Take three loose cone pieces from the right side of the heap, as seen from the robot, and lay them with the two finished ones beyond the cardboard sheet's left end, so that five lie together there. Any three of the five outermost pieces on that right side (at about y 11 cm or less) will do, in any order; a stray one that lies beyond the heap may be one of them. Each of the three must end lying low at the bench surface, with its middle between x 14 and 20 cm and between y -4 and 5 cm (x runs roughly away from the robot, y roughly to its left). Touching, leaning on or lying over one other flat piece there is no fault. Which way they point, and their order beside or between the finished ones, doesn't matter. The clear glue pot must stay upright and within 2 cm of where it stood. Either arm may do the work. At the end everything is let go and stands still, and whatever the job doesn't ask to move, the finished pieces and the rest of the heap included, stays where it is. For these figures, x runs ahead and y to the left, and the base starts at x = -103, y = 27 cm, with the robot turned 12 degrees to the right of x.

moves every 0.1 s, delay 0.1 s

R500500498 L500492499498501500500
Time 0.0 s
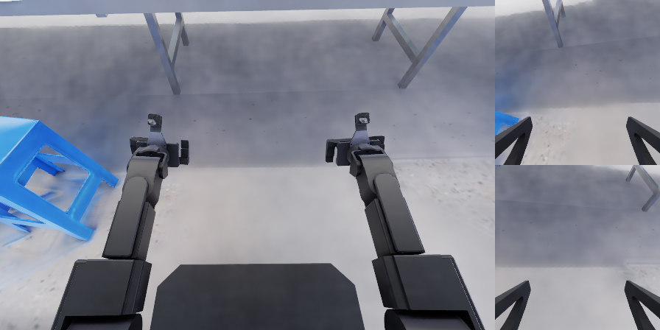C559 R572629347509556582599487498099e578603230 L439628346492555583599513501099e431603229

R501500496 L498483500497502500500
R501502493 L499466501496504501487
R501504489 L495456500494505502487
R501502489 L496451505498504502493
R501501488 L497447508499504502491
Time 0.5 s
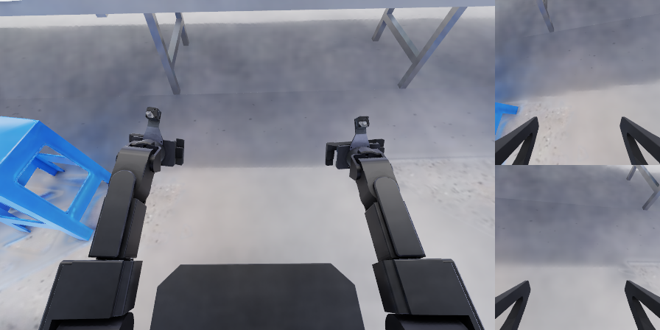C559 R572631344509557582599487498100e578603228 L440622342497567574599513492086e428602230

R502500487 L499451504496506501491
R502502485 L496448504496506502494
R502501490 L495461506500503502500
R502501489 L497461506500503502489
R502500486 L499462499494504501489
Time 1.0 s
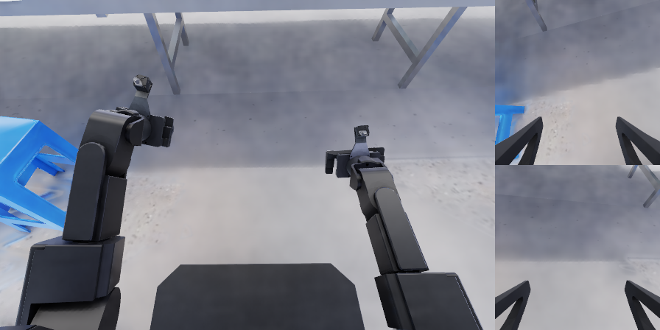C559 R571633339508557582599487499100e578603222 L441606341503576565597512481074e422598239

R502503480 L496449504496505502494
R503502486 L496458509501503502500
R504500488 L496463505500503502490e478482522
R504499487 L499465498494504501490e432448529
R504503480 L495452501495506504494
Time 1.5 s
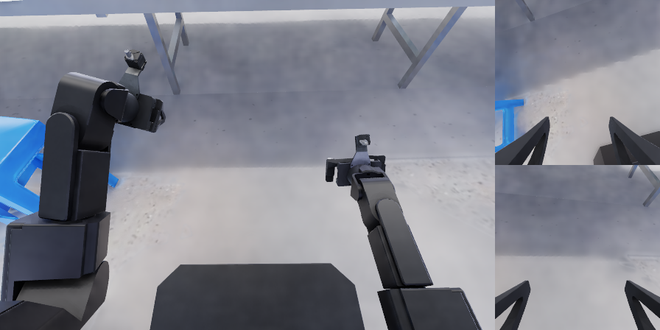C559 R571634333508556582599487499100e578603217 L443593339510584554596506472059e414591249

R504503485 L487461504499505509500
R504501487 L496466503498504504490e459438526
R504498487 L510472495492506500490e462427528
R504502481 L491453500495506508494
R504503486 L491459505501503504500
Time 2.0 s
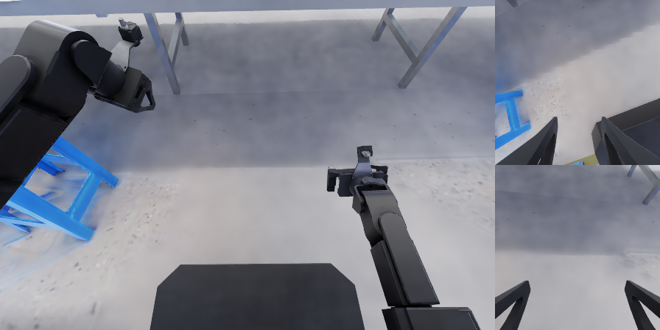C559 R571636326508556582599487499100e578602210 L442578337511591540592505462045e386558263

R504500490 L499471501498504503490e487451513
R504498490 L504475493491506501490e488440514
R503501485 L492451503496504505494
R503502488 L491460506
R503499492 L496478502497501502491
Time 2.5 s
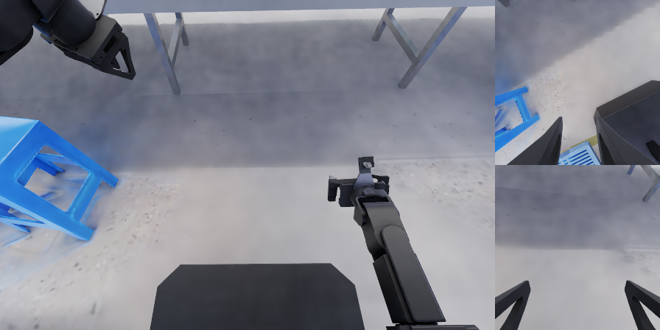C559 R571638320508557582599487499100e578601205 L443560336512594531588504453035e379530270

R503497495 L497485497493502501491e498461503
R503498493 L493470505498501502494
R504500493 L492471507500500502500
R504499495 L495484503498500501500
R503498496 L495489502498500501500
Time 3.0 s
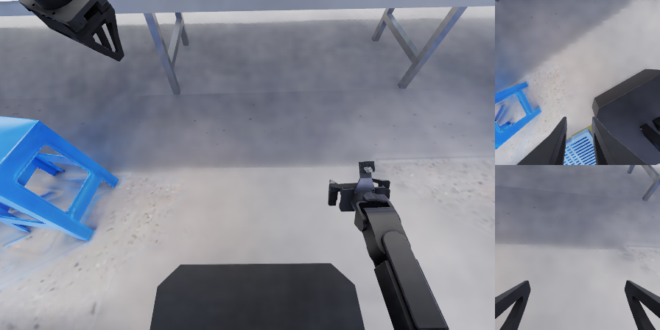C559 R571639318508557582599487499100e578601203 L443553335512597521585501448026e379516273

R503498496 L495485503e499477498
R503498496 L494486503500499500500e500477497
R503498496 L493485503500499501500
R503498496 L495487503499499501500
R503498496 L497488502
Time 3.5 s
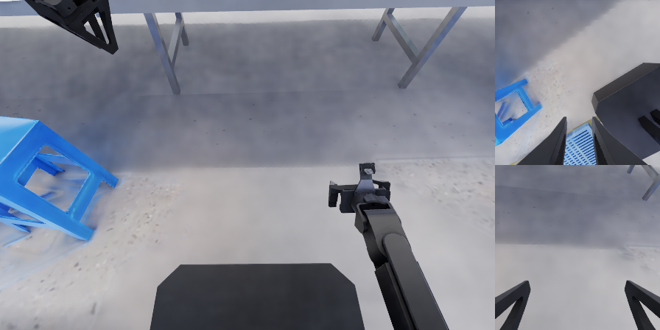C559 R571639317508557582599487499100e578601202 L443549334511598517584500446026e379508273

R504498497 L498490504e501483499
R503498498 L498492504e501486498
R503498498 L497494504
R503498498 L498495504
R503498498 L498495504
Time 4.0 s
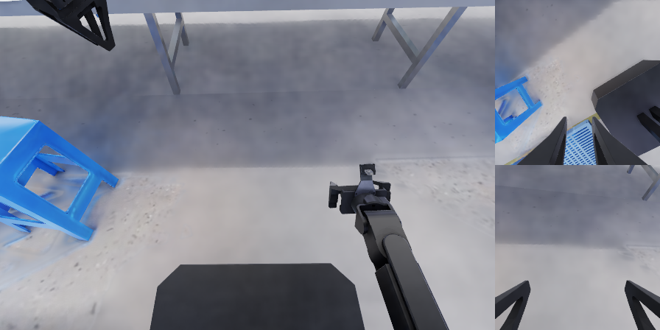C559 R571639317508557582599487499100e578601201 L442547334511598516584500446026e379504273

R502498499 L498495503
R501498500 L499495502
L499497501
hold
hold
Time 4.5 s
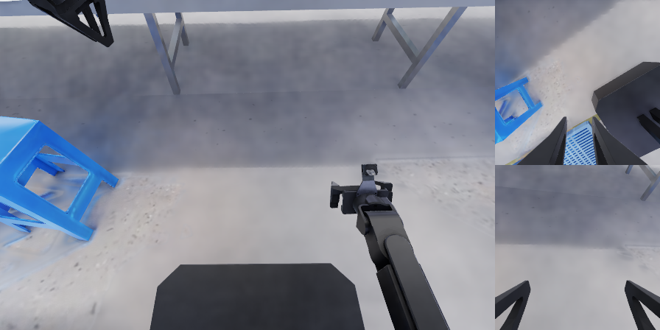C559 R572638317509556582599487498100e578601201 L442546334511598517584500446026e379504273

hold
B505502498
B509504495
B513507492
B517509490
B518510490
B519510490
B519510490
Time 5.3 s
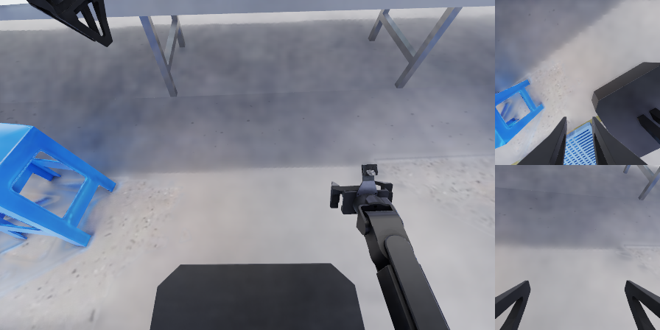C559 R572639320509556582599487498100e578601204 L442546338511598517584500446026e379504276

B519510490
B519510489
B518510489
B518511490
B518511490
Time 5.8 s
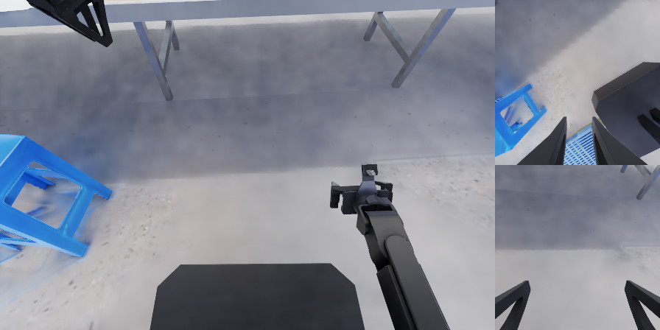C559 R574643318508556582599487499100e580605202 L443550336511598517585500447026e381508273

B518511490
B519510490
B519510489
B519510489
B519510489
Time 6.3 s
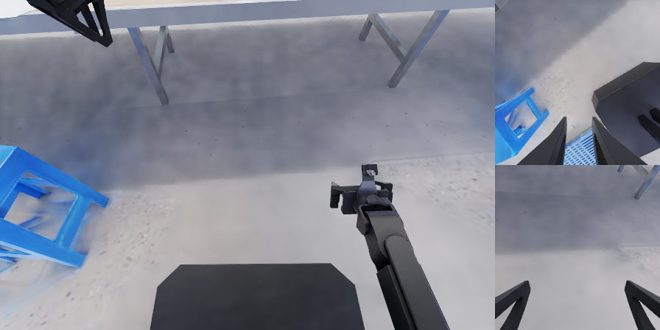C560 R575639320508556582599487499100e582601204 L445547337511598517585500447026e383504274

B518511490
B518511490
B518511490
B518510489
B519510489
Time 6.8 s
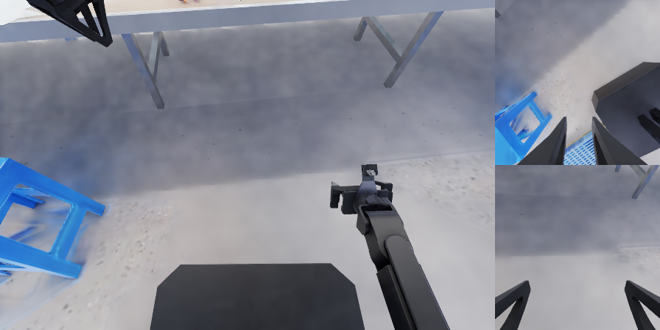C559 R570647321507556582599487500100e577609206 L440554338510598517585500448026e378512275

B519510489
B519510490
B519511490
B518511490
B518511490
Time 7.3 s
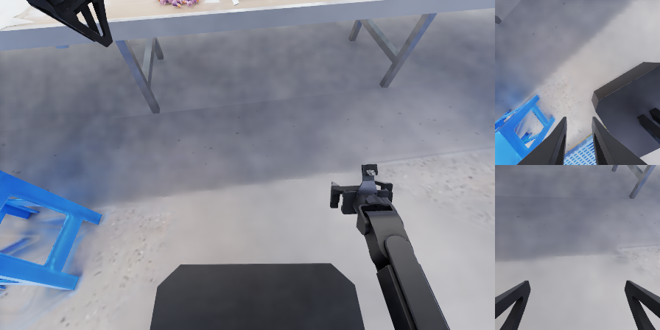C560 R568641320509556582599487498100e574603204 L437549338511598517584500447026e375506276

B518510489
B518510490
B518510490
B518510489
B519511489
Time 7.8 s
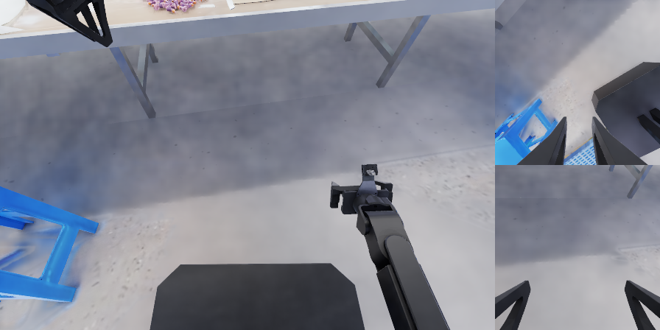C559 R572642322508556582599487500100e579604206 L441550338510598517585500447026e379507275

B519511489
B519511490
B519511490
B518510490
B518510490
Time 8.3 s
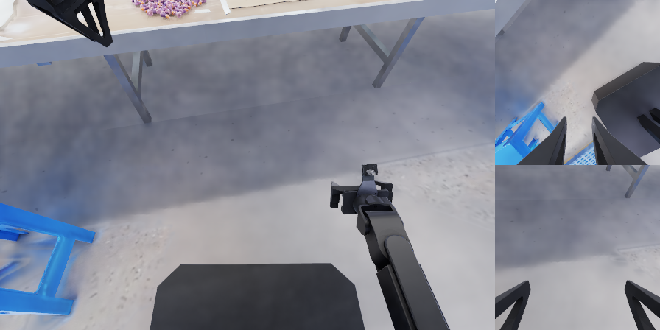C560 R574645318509556582599487498100e579607202 L444553337511598517584500446026e381511275

B518510489
B518510489
B518511490
B518511490
B518511490
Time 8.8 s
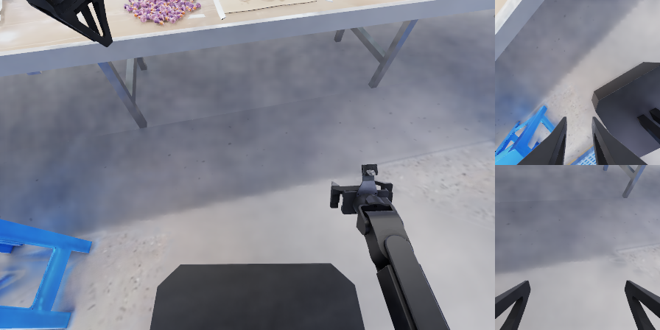C559 R571642320508556582599487499100e577604205 L441550338511598517585500447026e378507276

B518511490
B518510489
B518510489
B519510490
B519510490
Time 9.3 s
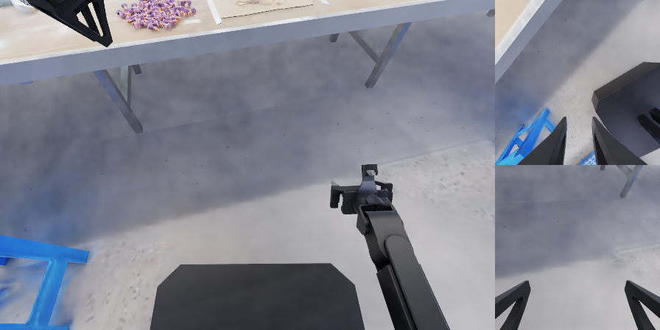C559 R573643318507556582599487500100e580605203 L442550334510598517585500448026e381508271

B519511490
B518511490
B518511489
B518511489
B518510489
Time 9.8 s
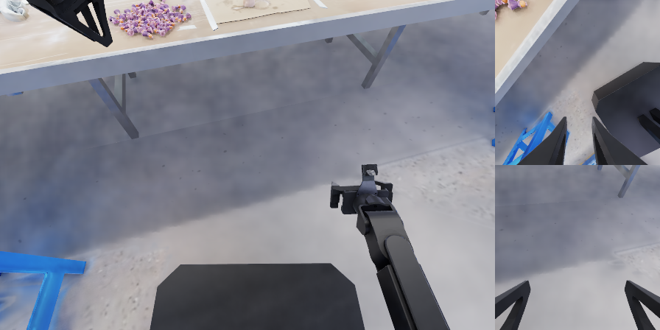C559 R575641319508556582599487499100e581603203 L444549336511598517585500447026e382506274

B518510490
B518510490
B518511490
B518511490
B518511489
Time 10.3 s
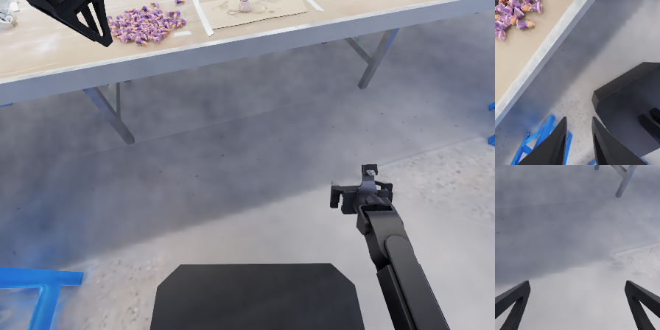C559 R573643321508556582599487499100e579605205 L442550338511598517585500447026e380508275

B518511489
B518511490
B518510490
B518510490
B518510490
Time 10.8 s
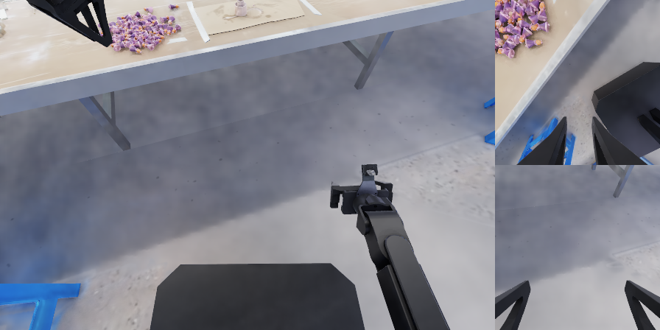C560 R575644319508556582599487499100e581606203 L444551336511598517585500447026e382509274

B518511489
B518511489
B518511489
B519511490
B518511490
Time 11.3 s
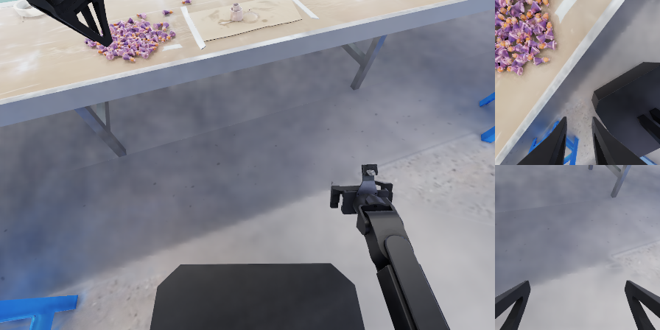C559 R570643320508556582599487499100e577605205 L440551338511598517585500447026e378509275

B518511490
B518511490
B518510490
B518510490
B518510489
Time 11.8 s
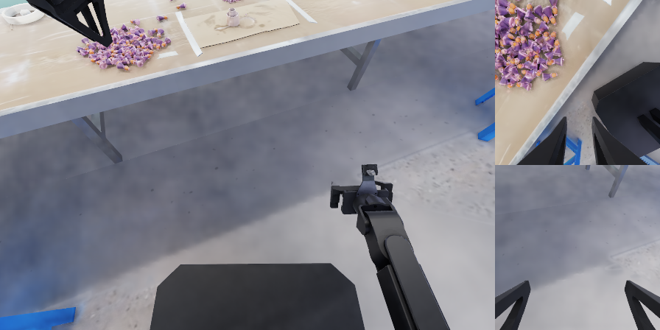C559 R575642320508556582599487499100e582604205 L445550337511598517585500447026e383507275

B518510489
B518511489
B518511490
B518511490
B518511490
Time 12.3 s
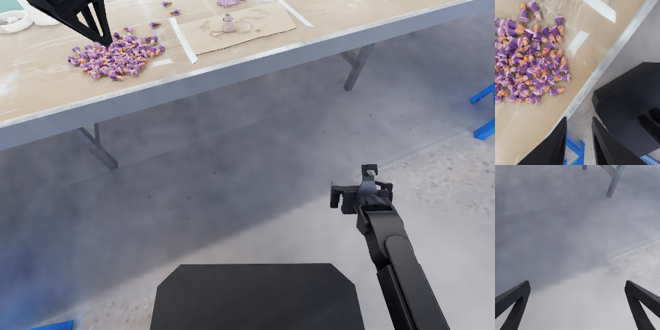C560 R574642319508556582599487499100e581604203 L444550336511598517585500447026e382507273

B518511490
B518511489
B518511489
B518510489
B518510490
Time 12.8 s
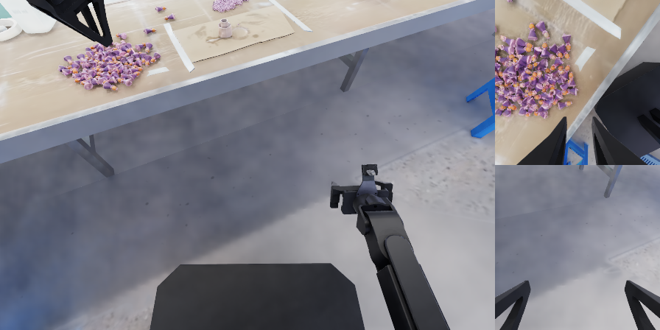C560 R574643317508556582599487499100e581605202 L444551334511598517585500447026e382508271

B518510490
B518511490
B518511490
B518511490
B518511490
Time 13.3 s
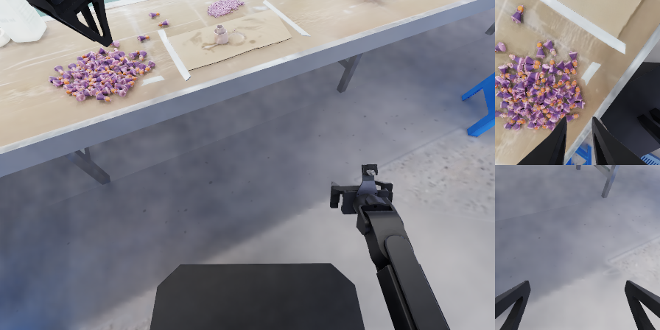C559 R574641321507556582599487500100e582603205 L444549337510598517585500448026e382507274

B518511489
B518511489
B518511489
B518510490
B518510490
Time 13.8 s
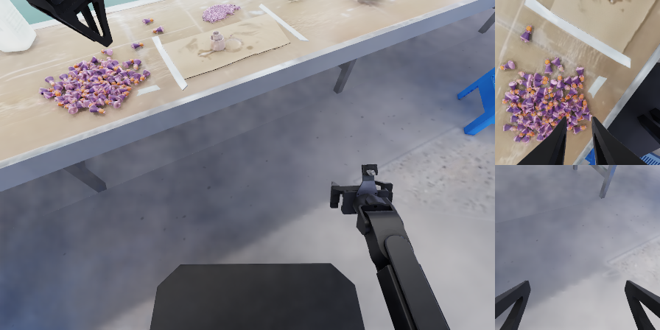C559 R574642320508556582599487500100e581604204 L443550336510598517585500448026e381507274

B518510490
B518510490
B518510490
B518510489
B518510490
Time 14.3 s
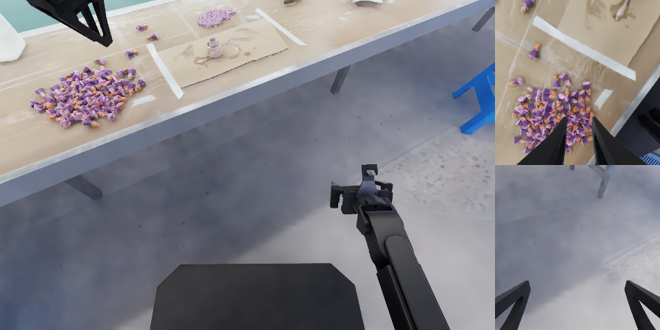C559 R574645322508556582599487499100e581607206 L444552338511598517585500447026e382510276

B518510489
B518510490
B518510490
B518510489
B518510489
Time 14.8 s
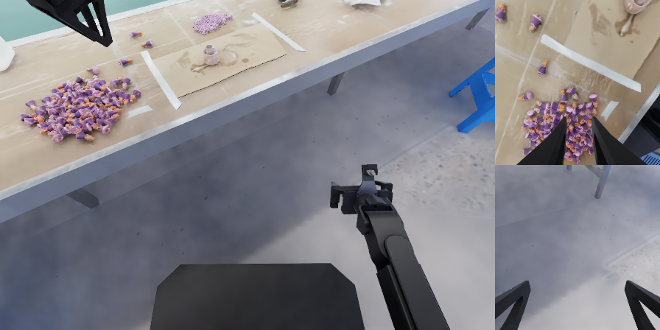C559 R574641320508556582599487499100e580603205 L444549338511598517585500447026e381506275

B518510489
B518510490
B519509490
B519509490
B514507493
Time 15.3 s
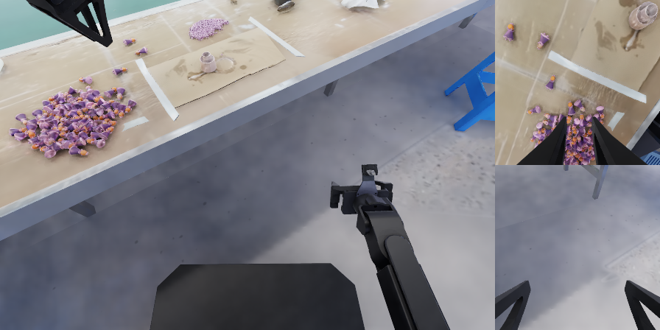C559 R574643320507556582599487501100e582605204 L443550335510598517586500448026e382508271

B510504495
B506502498
hold
hold
hold
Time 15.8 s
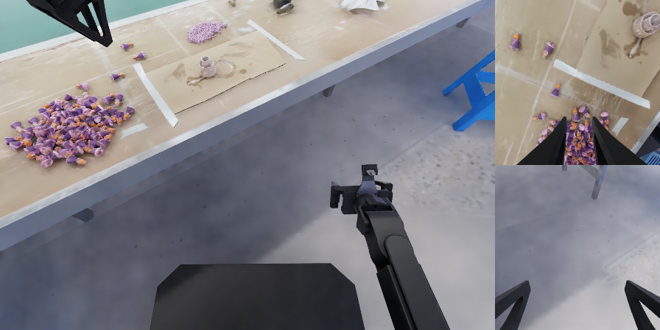C559 R570643317508556582599487500100e577605201 L439551333510598517585500447026e378508271

hold
L502502496498500501500
L503506491497501501500
L506514481494501504500
L510520471491502505500e505487504
L510516477493504504500e505483503
L507510483496503505500
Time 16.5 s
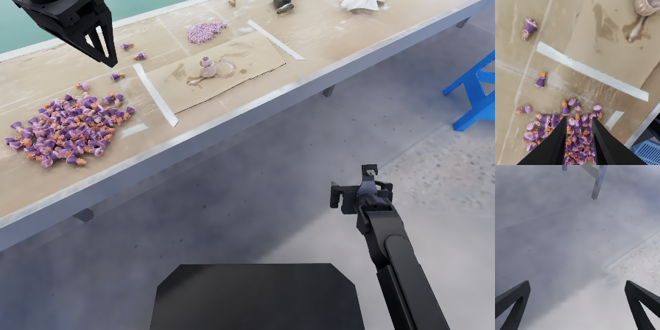C559 R570643317508556582599487500100e577605201 L441556326507599508585498448026e378506271

L508512485495502504500
L509516481494503503500
L508514484495502502500e507487506
L505514488496502502500e507483504
L502509493499502504500
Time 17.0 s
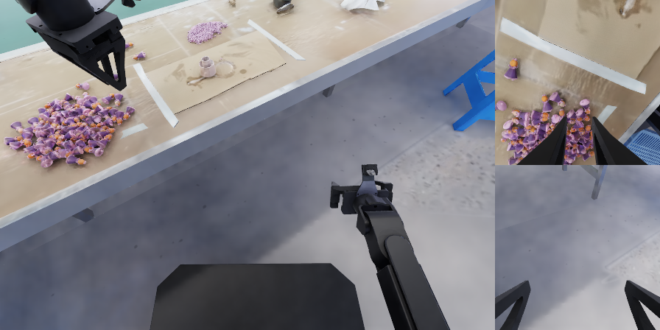C559 R570643317508556582599487500100e577605201 L443562320503600500585498447026e380502273

L504506496
L504509493498502501500
L503510494e508486504
L503510496e509482505
L500505497499502503500
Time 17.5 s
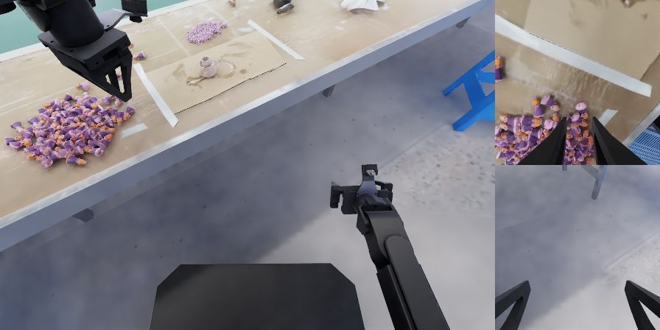C559 R570643317508556582599487500100e577605201 L444566318502600499585498447026e382499274

L503502499
L502504498
L502503499
L502502499
L502502498
L501502499
L501502499
hold
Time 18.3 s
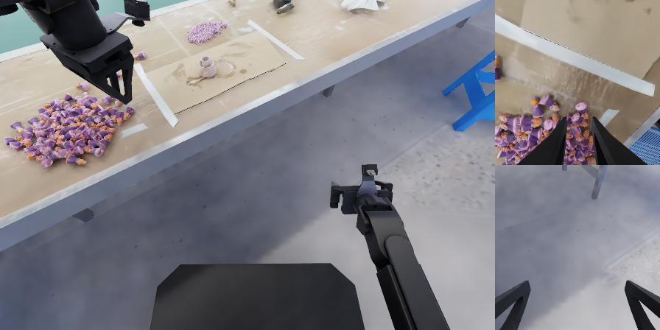C559 R570643317508556582599487500100e577605201 L444566318500600499584499446026e383496275

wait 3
L501508499
L501515498
L501518496
L500517495e504498505
L501511497e505494504
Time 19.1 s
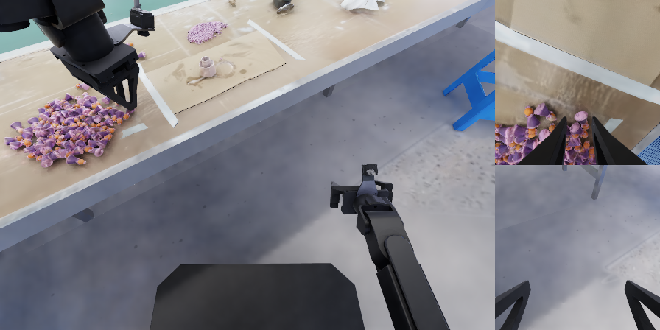C559 R570643317508556582599487500100e577605201 L445571318501600500584499446026e384497276

L500506497
L500503499
L500505499
L500505499500500500482
L500504499500500500482
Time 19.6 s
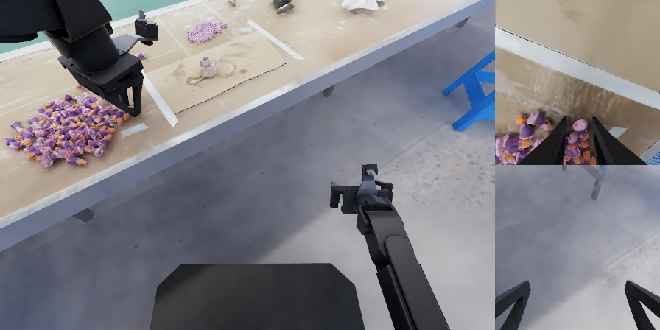C559 R570643317508556582599487500100e577605201 L445573318500600500584500446022e385496277

L500504497499500500491
L500504496
L500504497
L500504497
L500500497499501500504
L500497497
L499488498
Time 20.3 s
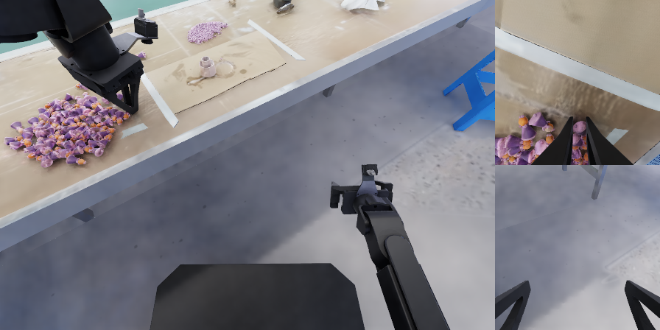C559 R570643317508556582599487500100e577605201 L445573318500600500584500446013e385496277

L499480499
L498476513501501500500
L496476523502502499500e505483499
L494482537503502499500e509487505
L490487544503502501500
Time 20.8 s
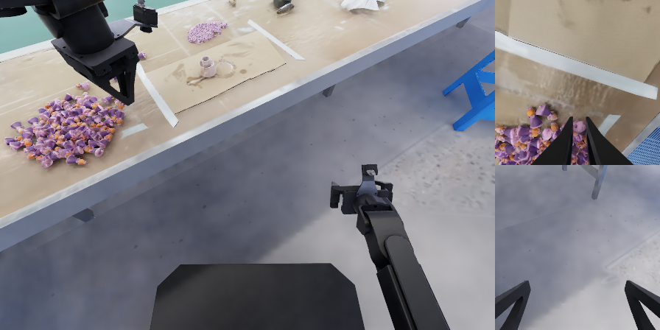C559 R570643317508556582599487500100e577605201 L445567321501600497581497441013e386493277

L490493538501500501500
L489495538502500500500
L489497539501502500500
L490498537500501500500
L490497539501501500500
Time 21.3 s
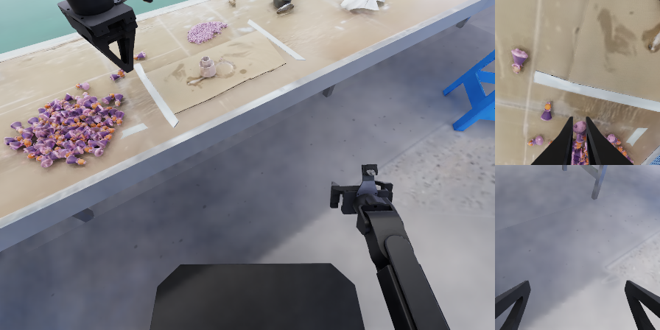C559 R570643317508556582599487500100e577605201 L441565337500600498576499435013e392491282

L490496540501502500500
L490497539501501500500e519499516
L491497536501500500500e519499515
L489497531501500500500
L490497528501500499500
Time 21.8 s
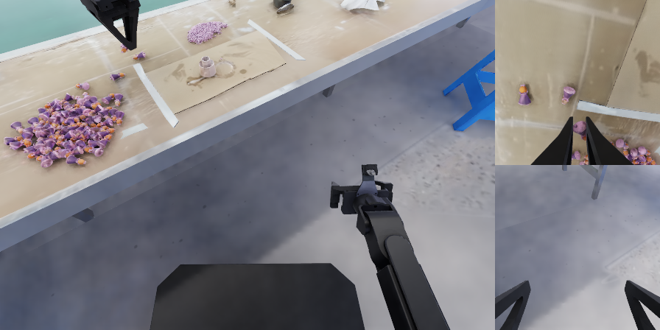C559 R570643317508556582599487500100e577605201 L439564353500600499570499429013e400492290

L492501521
L495501514
L498500511501499499500
L498502510501500499500
L498504510e509501506
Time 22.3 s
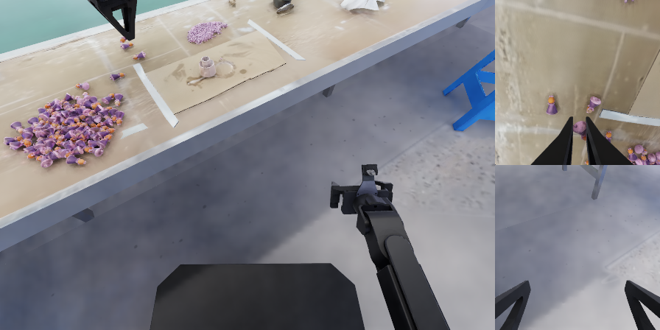C559 R570643317508556582599487500100e577605201 L436565361500600499569500428013e404493293

L499504509500500499500e509501506
L496502508
L496502507
L497506503
L498506500
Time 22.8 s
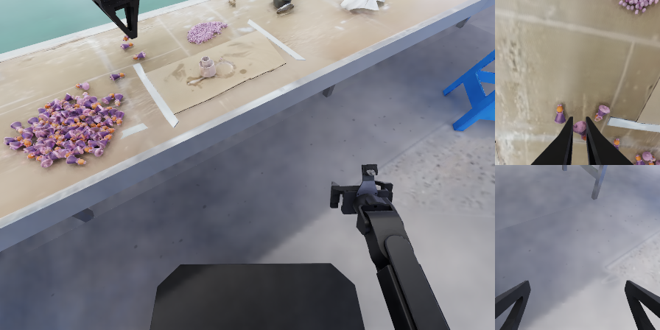C559 R570643317508556582599487500100e577605201 L436566364500600500569500427013e407494296

L499503500
hold
hold
hold
hold
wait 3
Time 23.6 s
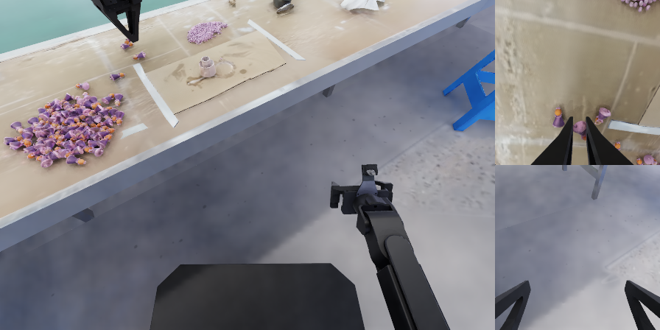C559 R570643317508556582599487500100e577605201 L436567364501600499569499427013e407495296

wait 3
L500506500
L500513499500501501500
L499515499
L501512499
L500508500
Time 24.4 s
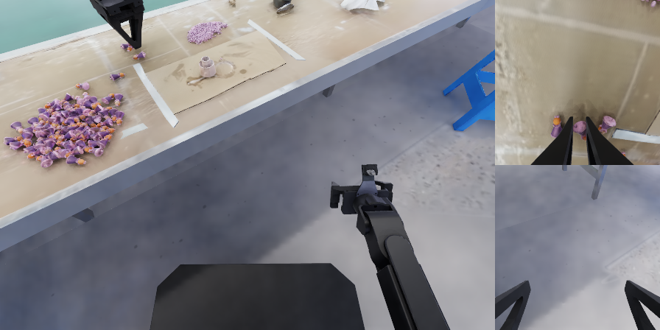C559 R570643317508556582599487500100e577605201 L436571364501600499569499427013e407497296

L500507500
L500504500500500501514
L500502499500500501512
L500502499500500501509
L499502499
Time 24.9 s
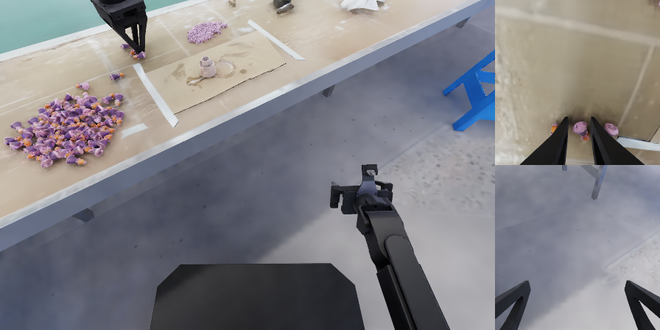C559 R570643317508556582599487500100e577605201 L436573364501600500569499427023e408498297

L499502499
L499502498
L499498498
L499494499
L498484499
L498475499
L498471491501502499500
L497470482502504499500
L492479469501505499500
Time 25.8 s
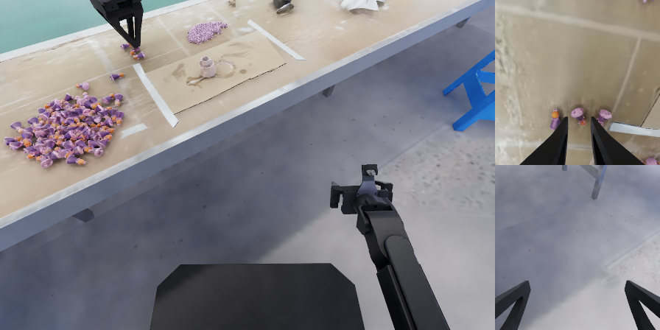C559 R570643317508556582599487499100e577605201 L435568362499600499568500426023e406495295

L491486463500505499500
L493491467500505500500
L495493471501505500500
L496493475501505500500
L495494477501504500500
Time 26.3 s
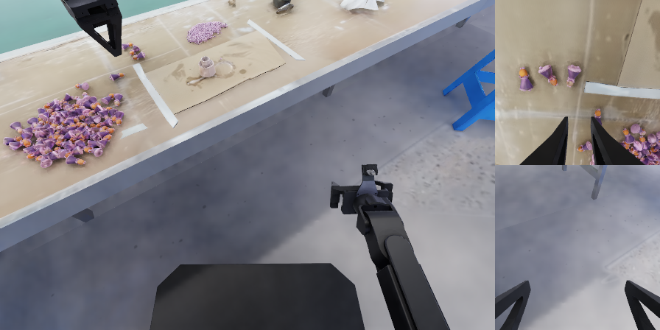C559 R570643317508556582599487500100e577605201 L432565348500600498563499422023e395491285

L495494482501503500500
L498494488
L498496492
L497497493
L497499493501501500500
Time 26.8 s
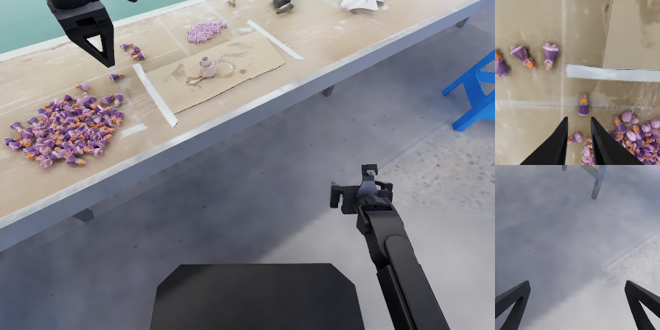C559 R570643317508556582599487500100e577605201 L431566341500600498560498420023e391491281

L497499493
L498498495e492503493
L498500496e493505495
L500502498
L500504497
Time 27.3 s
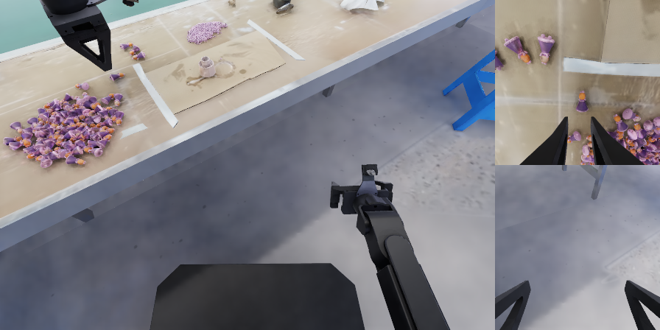C559 R570643317508556582599487500100e577605201 L430567340499600499560500420023e389492279

L500500497
L500498498
L500498498
L500498498
L500498498
L500497499
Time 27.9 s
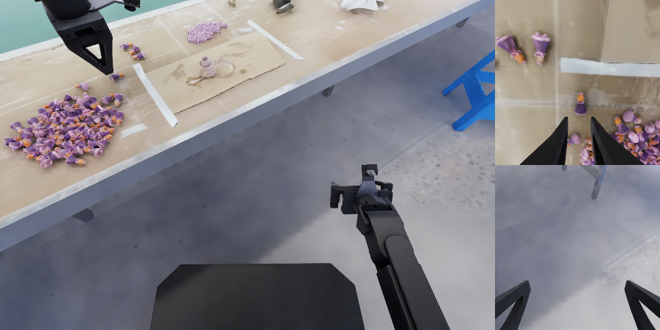C559 R570643317508556582599487500100e577605201 L430568339499600498560499420023e389493279

L500498500
L500498500
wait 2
L500498501
hold
L501503501501501499500
L501508501
L500511500
L500515498
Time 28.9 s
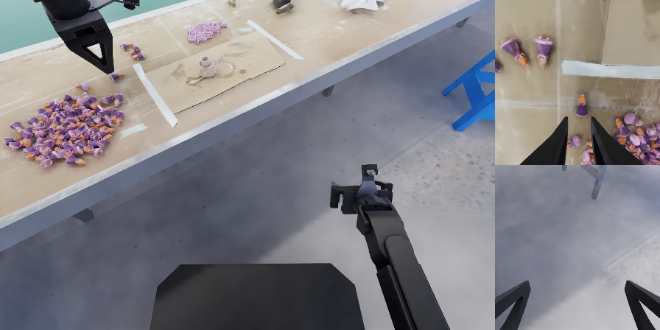C559 R570643317508556582599487500100e577605201 L430568340500600501559501419023e388493279

L499513498
L499511498
L499510499
L499510498
L500508499499500500485
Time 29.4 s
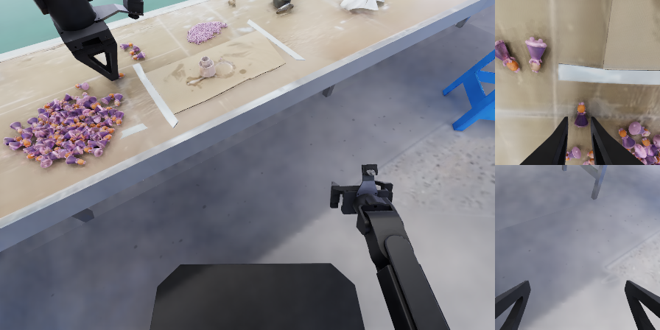C559 R570643317508556582599487500100e577605201 L430572340501600501559500419023e388495280

L500505499499500500485
L499504499499500501491
L499504499499500501495
L499504499499500501495e499505501
L499504499499500500495e499505501
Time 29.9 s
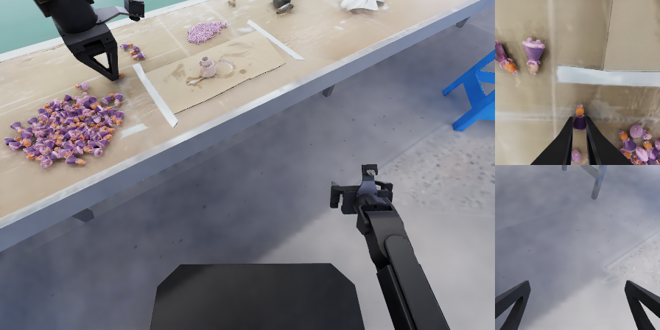C559 R570643317508556582599487500100e577605201 L430572340501600501559500419014e388495280

L499501498498499500504
L499496498
L499487499
L498478502
L497474516
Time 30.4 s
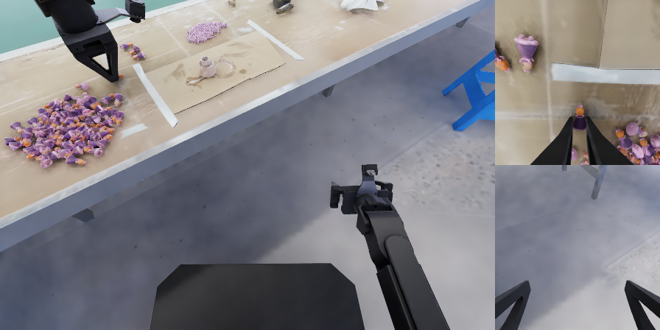C559 R570643317508556582599487500100e577605201 L430572338500600497559498419014e388496280

L496471530503501499500
L495478538504500500500
L497482537504500500500
L497487531
L497490526
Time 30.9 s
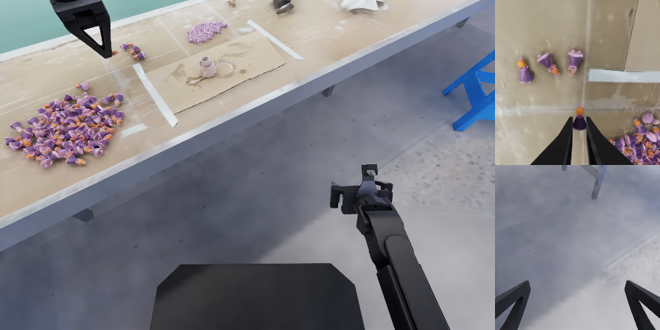C559 R570643317508556582599487500100e577605201 L428565349500600499557499418014e393494284

L499494516
L501497513e511496508
L502498512e511497508
L500498512
L500496512
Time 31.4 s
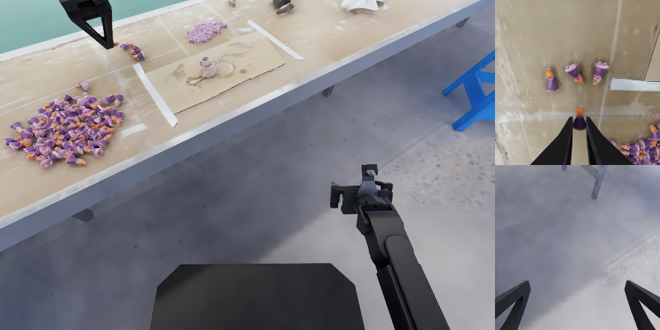C559 R570643317508556582599487500100e577605201 L426565355500600499557499418014e398494288

L500499510501501500500
L502499507
L503501505
L503502504
L502501503
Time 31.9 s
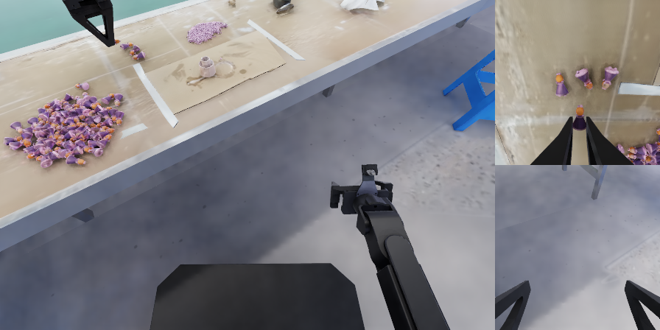C559 R570643317508556582599487500100e577605201 L426566358501600500557499418014e399494290

L503499502
L503496503
L503496503
L503496503
L503496503
L502496503
L501497502
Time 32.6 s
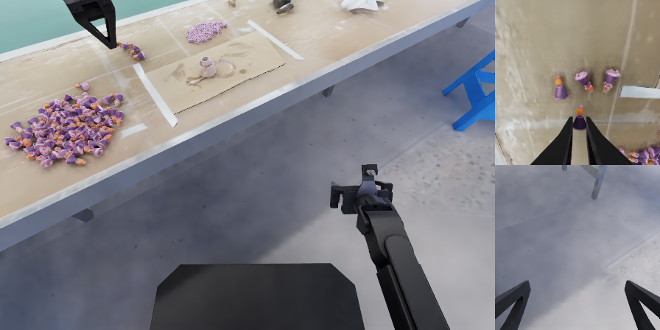C559 R570643317508556582599487500100e577605201 L426567358501600499557499418014e400495291

L501497502
L501498501
L501498501
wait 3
L499505499
L498512499499500501500
L499516498
L499518498
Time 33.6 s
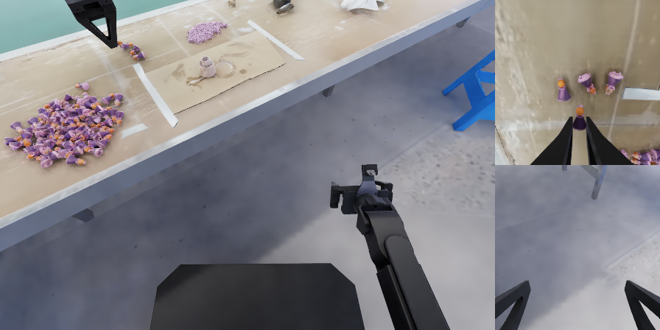C559 R570643317508556582599487500100e577605201 L426568359500600500557500418014e400495291

L500513498
L499510498
L499507498499500500514
L499506498499500500512
L499504498499499500508
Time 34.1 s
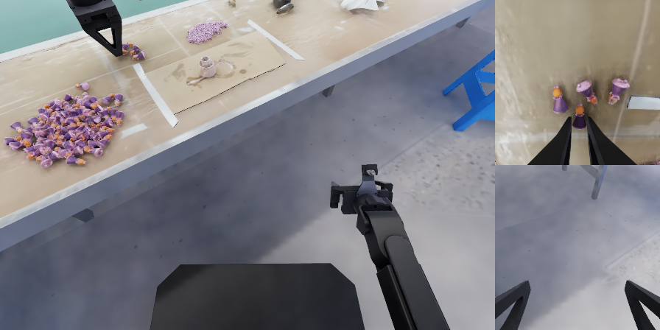C559 R570643317508556582599487500100e577605201 L427572359500600500556500417020e400497292

L499504498
L499504498
L499504498
L499499498
L499494499
L499483499
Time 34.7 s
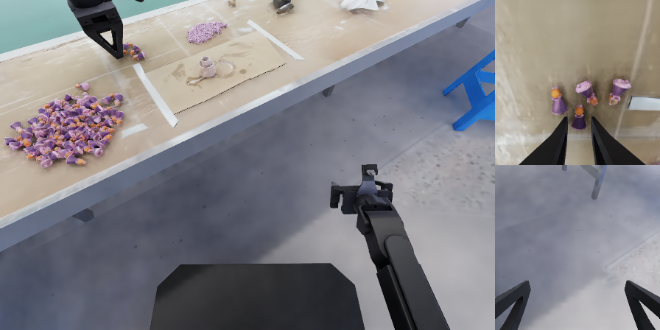C559 R570643317508556582599487500100e577605201 L427572358500600499557499417024e400497292

L498474499501501500500
L495471493502506500496
L492472486502510499500
L485482474501514499500
L481489468501517499500
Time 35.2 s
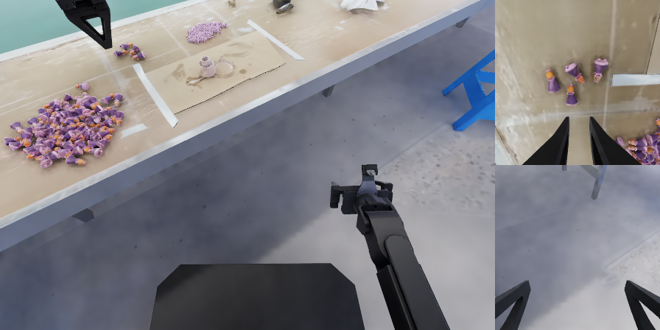C559 R570643317508556582599487500100e577605201 L425565354499600498548499412021e398494288

L489492478501510499500
L491491479502510499500
L491490475502516499500
L492490478501511498500
L490492483502508499500
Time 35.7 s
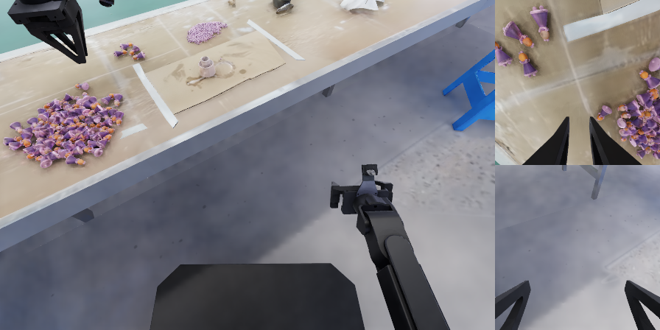C559 R570643317508556582599487500100e577605201 L418564342499600497526498403021e389493280

L493493484502510499500
L494492483501509498500
L494492488502506499500
L497495492502505499500
L499497494502504499500
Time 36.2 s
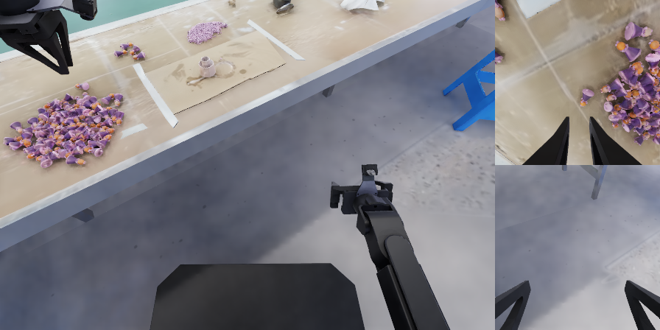C559 R570643317508556582599487500100e577605201 L415565335499600497513497401021e384494274

L498499495502503499500
L498501493501503499500
L498501494
L499504495
L500506497
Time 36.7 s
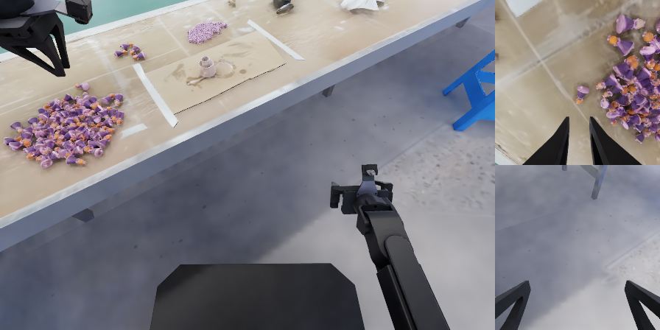C559 R570643317508556582599487500100e577605201 L414565333499600499508499400021e382495273

L500505497
L499502497
L499499497
L499499498
L499499497
L499499497
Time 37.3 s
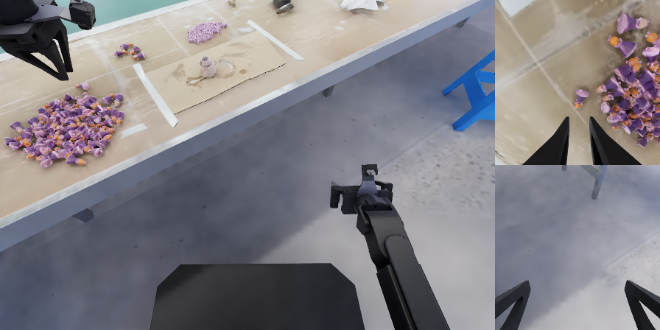C559 R570643317508556582599487500100e577605201 L414566333499600499508499400021e382496273

L500499498
hold
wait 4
L501506501
L503513503
L503516501
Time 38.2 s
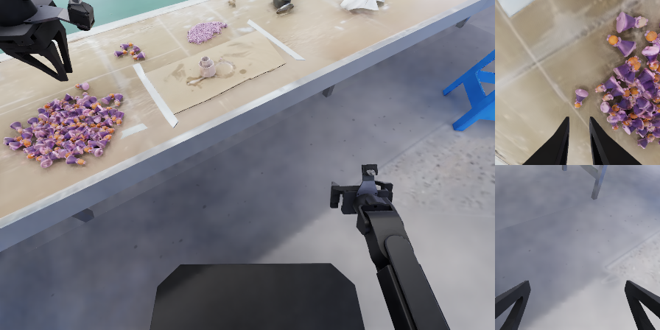C559 R570643317508556582599487500100e577605201 L414567333500600500508500400021e382496272

L501514500
L501507502
L501506502
L500506502
L501506501
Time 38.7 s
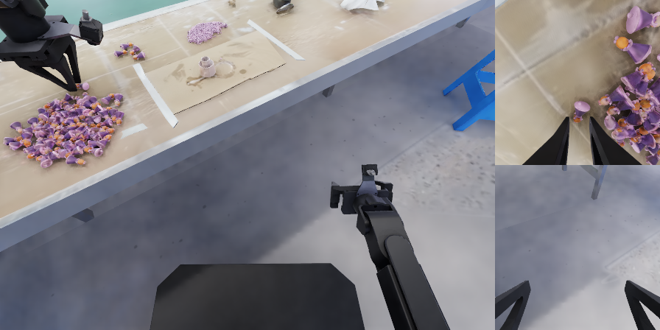C559 R570643317508556582599487500100e577605201 L414572333500600499507499400021e381499273

L501503501500500500485
L500502501500500500485
L500502500500500500494
L500502500
L501502500
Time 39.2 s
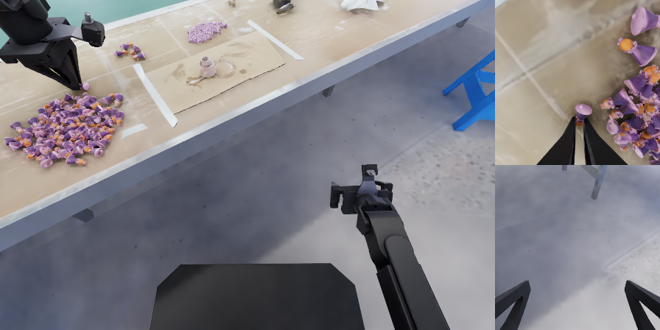C559 R570643317508556582599487500100e577605201 L414573333500600500507500400008e381500273

L501502500
L500499500
L500495499
L500486500
L500477502
L502473510501495500500
L506474517502491500500
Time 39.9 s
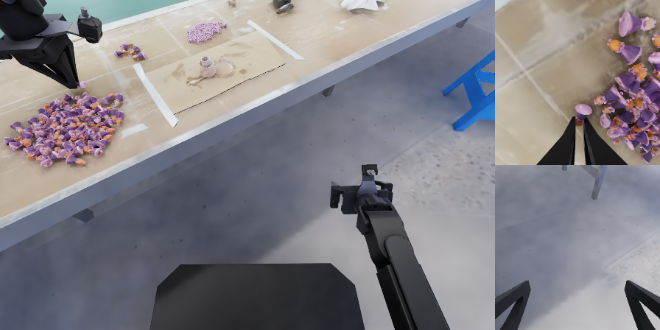C559 R570643317508556582599487500100e577605201 L415570332501600498509498400008e382498274

L509483524502487502500
L511488527502483501500
L511489529501482501500
L511489528501482501500
L506490520502489502500
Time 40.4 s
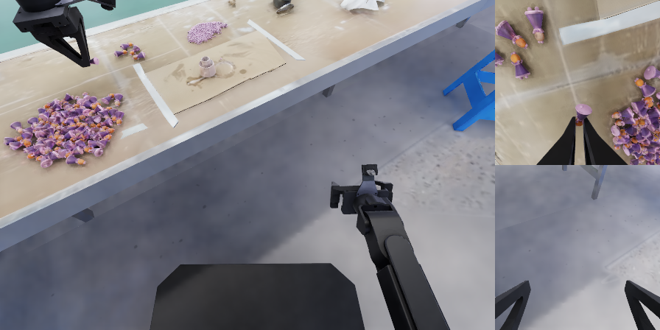C559 R570643317508556582599487500100e577605201 L421566342502600498535497406008e388495279

L505491516502491501500
L504492517501489501500
L506492517501491501500
L505493513501494501500
L502497509501495500500
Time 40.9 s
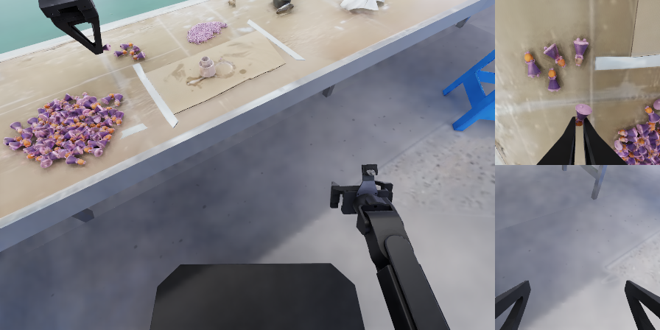C559 R570643317508556582599487500100e577605201 L424565349501600499550499413008e392494284

L500499508501495500500
L502501508500496501500
L503502507500496500500
L502505505
L499506503
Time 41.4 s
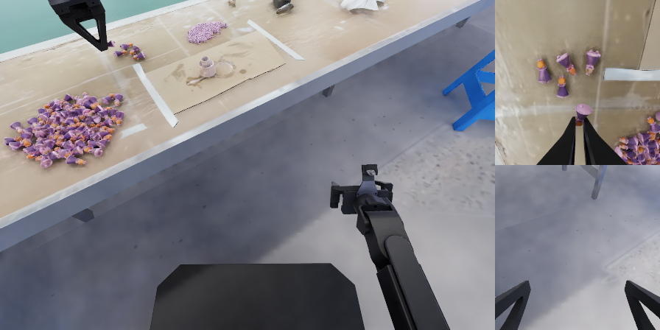C559 R570643317508556582599487500100e577605201 L425565352501600500555499416008e394494285

L498504502
L499501502
L499499503
L499499502
L499499502
L499499502
L499498502
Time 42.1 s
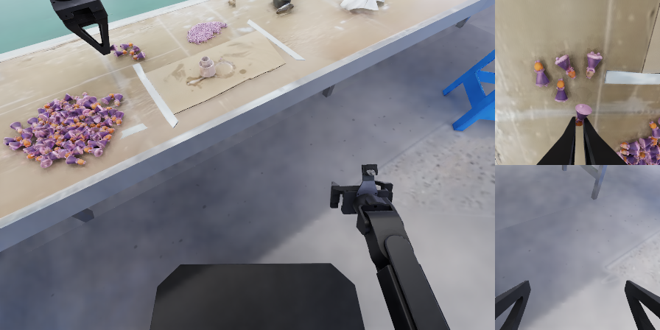C559 R570643317508556582599487500100e577605201 L425567352501600499556499417008e394494286

L500498502
L500498501
L500498501
L500498501
L500498501
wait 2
L499506500
L497512500500500501500
L496514499
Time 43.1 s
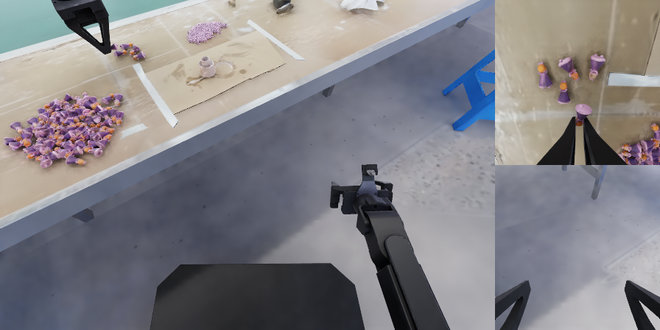C559 R570643317508556582599487500100e577605201 L425567353501600500556500417008e395495286

L499517497
L500514498
L500511498
L500507499499500501512
L499505498499500501512
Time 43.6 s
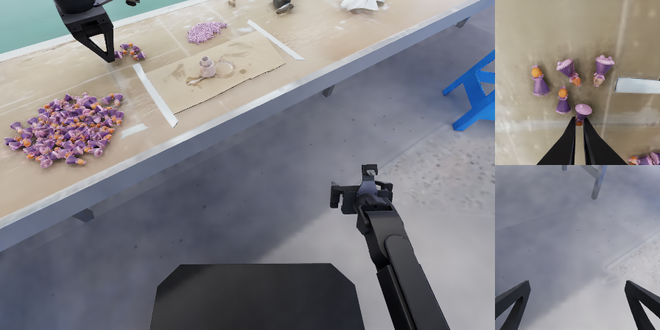C559 R570643317508556582599487500100e577605201 L425572353500600500556500417009e395496287

L499503499499500500510
L499503498
L499503499
L500503498
L500503498
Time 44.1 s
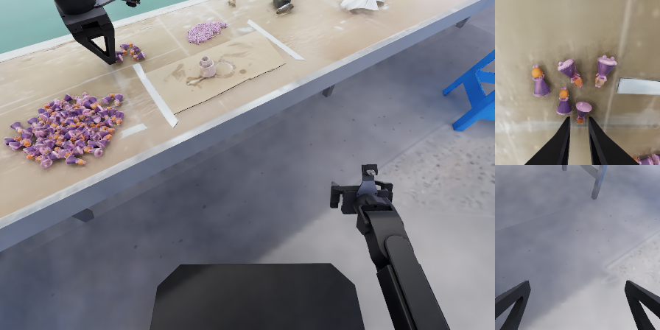C559 R570643317508556582599487500100e577605201 L425572353500600500556500417019e395497287

L500497499
L500492499
L500481500
L500472500
L500460498502500500511
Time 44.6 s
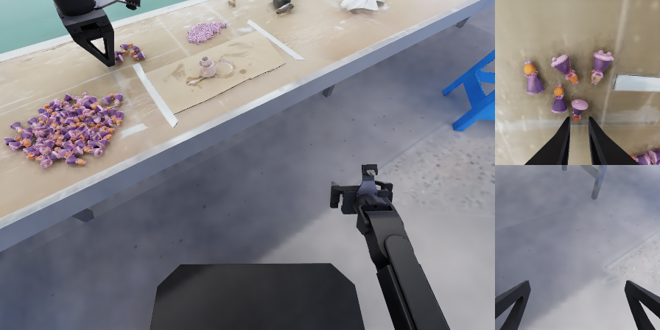C559 R570643317508556582599487500100e577605201 L424571351499600497557498418019e395496287

L501453494503500500511
L501453487503501499521
L500455483502501498516
L501465486502501499515
L502474491502501499508
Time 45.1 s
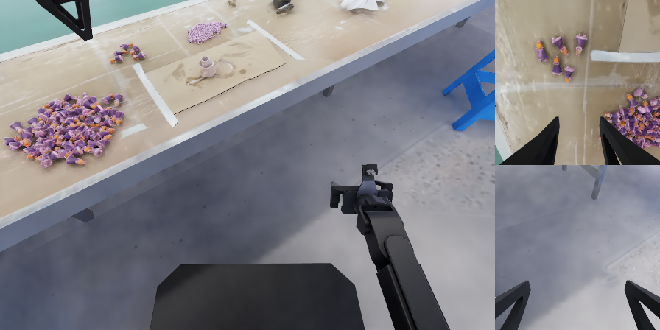C559 R570643317508556582599487500100e577605201 L424554347498600497557499418043e392488281

L502485494501501499505e499488492
L500490497e500490494
L498492498
L501495499
L501495498
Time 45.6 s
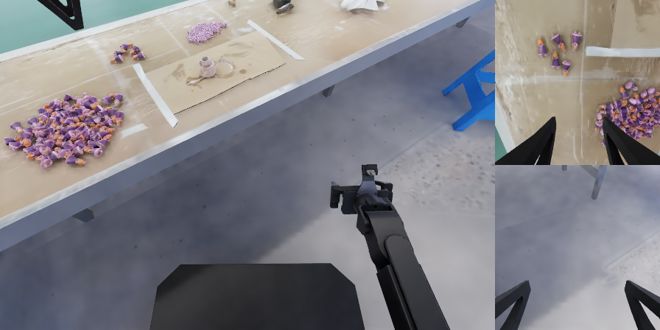C559 R570643317508556582599487500100e577605201 L424550346499600498557499418049e392485279

L501495499
L501495499
L499496500
L499498499
hold
hold
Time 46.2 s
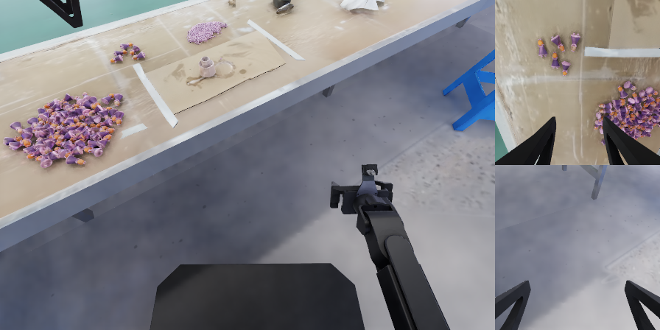C559 R570643317508556582599487500100e577605201 L425548345499600499556500417049e392484278

hold
hold
hold
hold
hold
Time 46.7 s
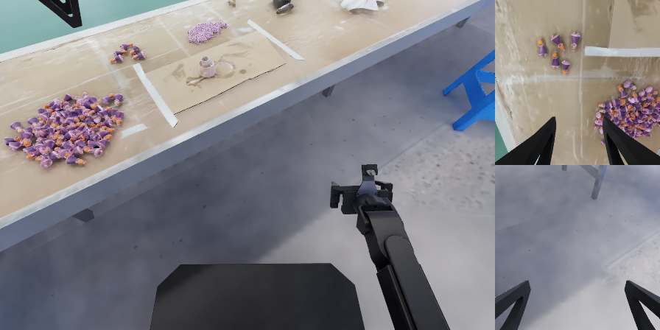C559 R570643317508556582599487500100e577605201 L425548345499600499556500417049e391484278

hold
hold
hold
hold
hold
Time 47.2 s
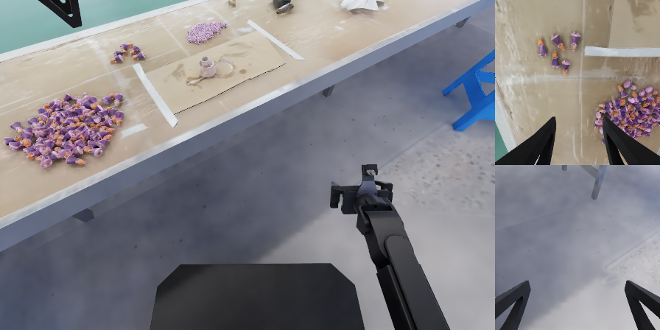C559 R570643317508556582599487500100e577605201 L425548345499600499556500417049e391484278

hold
hold
hold
hold
hold
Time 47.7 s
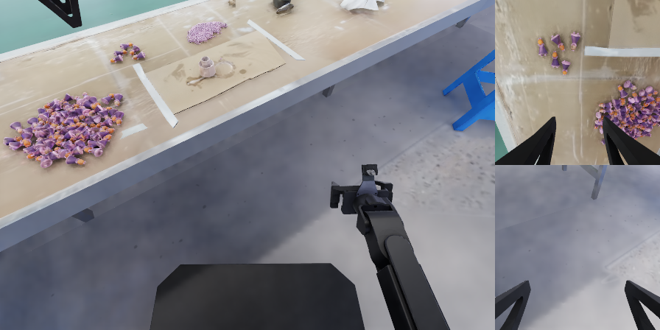C559 R570643317508556582599487500100e577605201 L425548345499600499556500417049e391484278

done
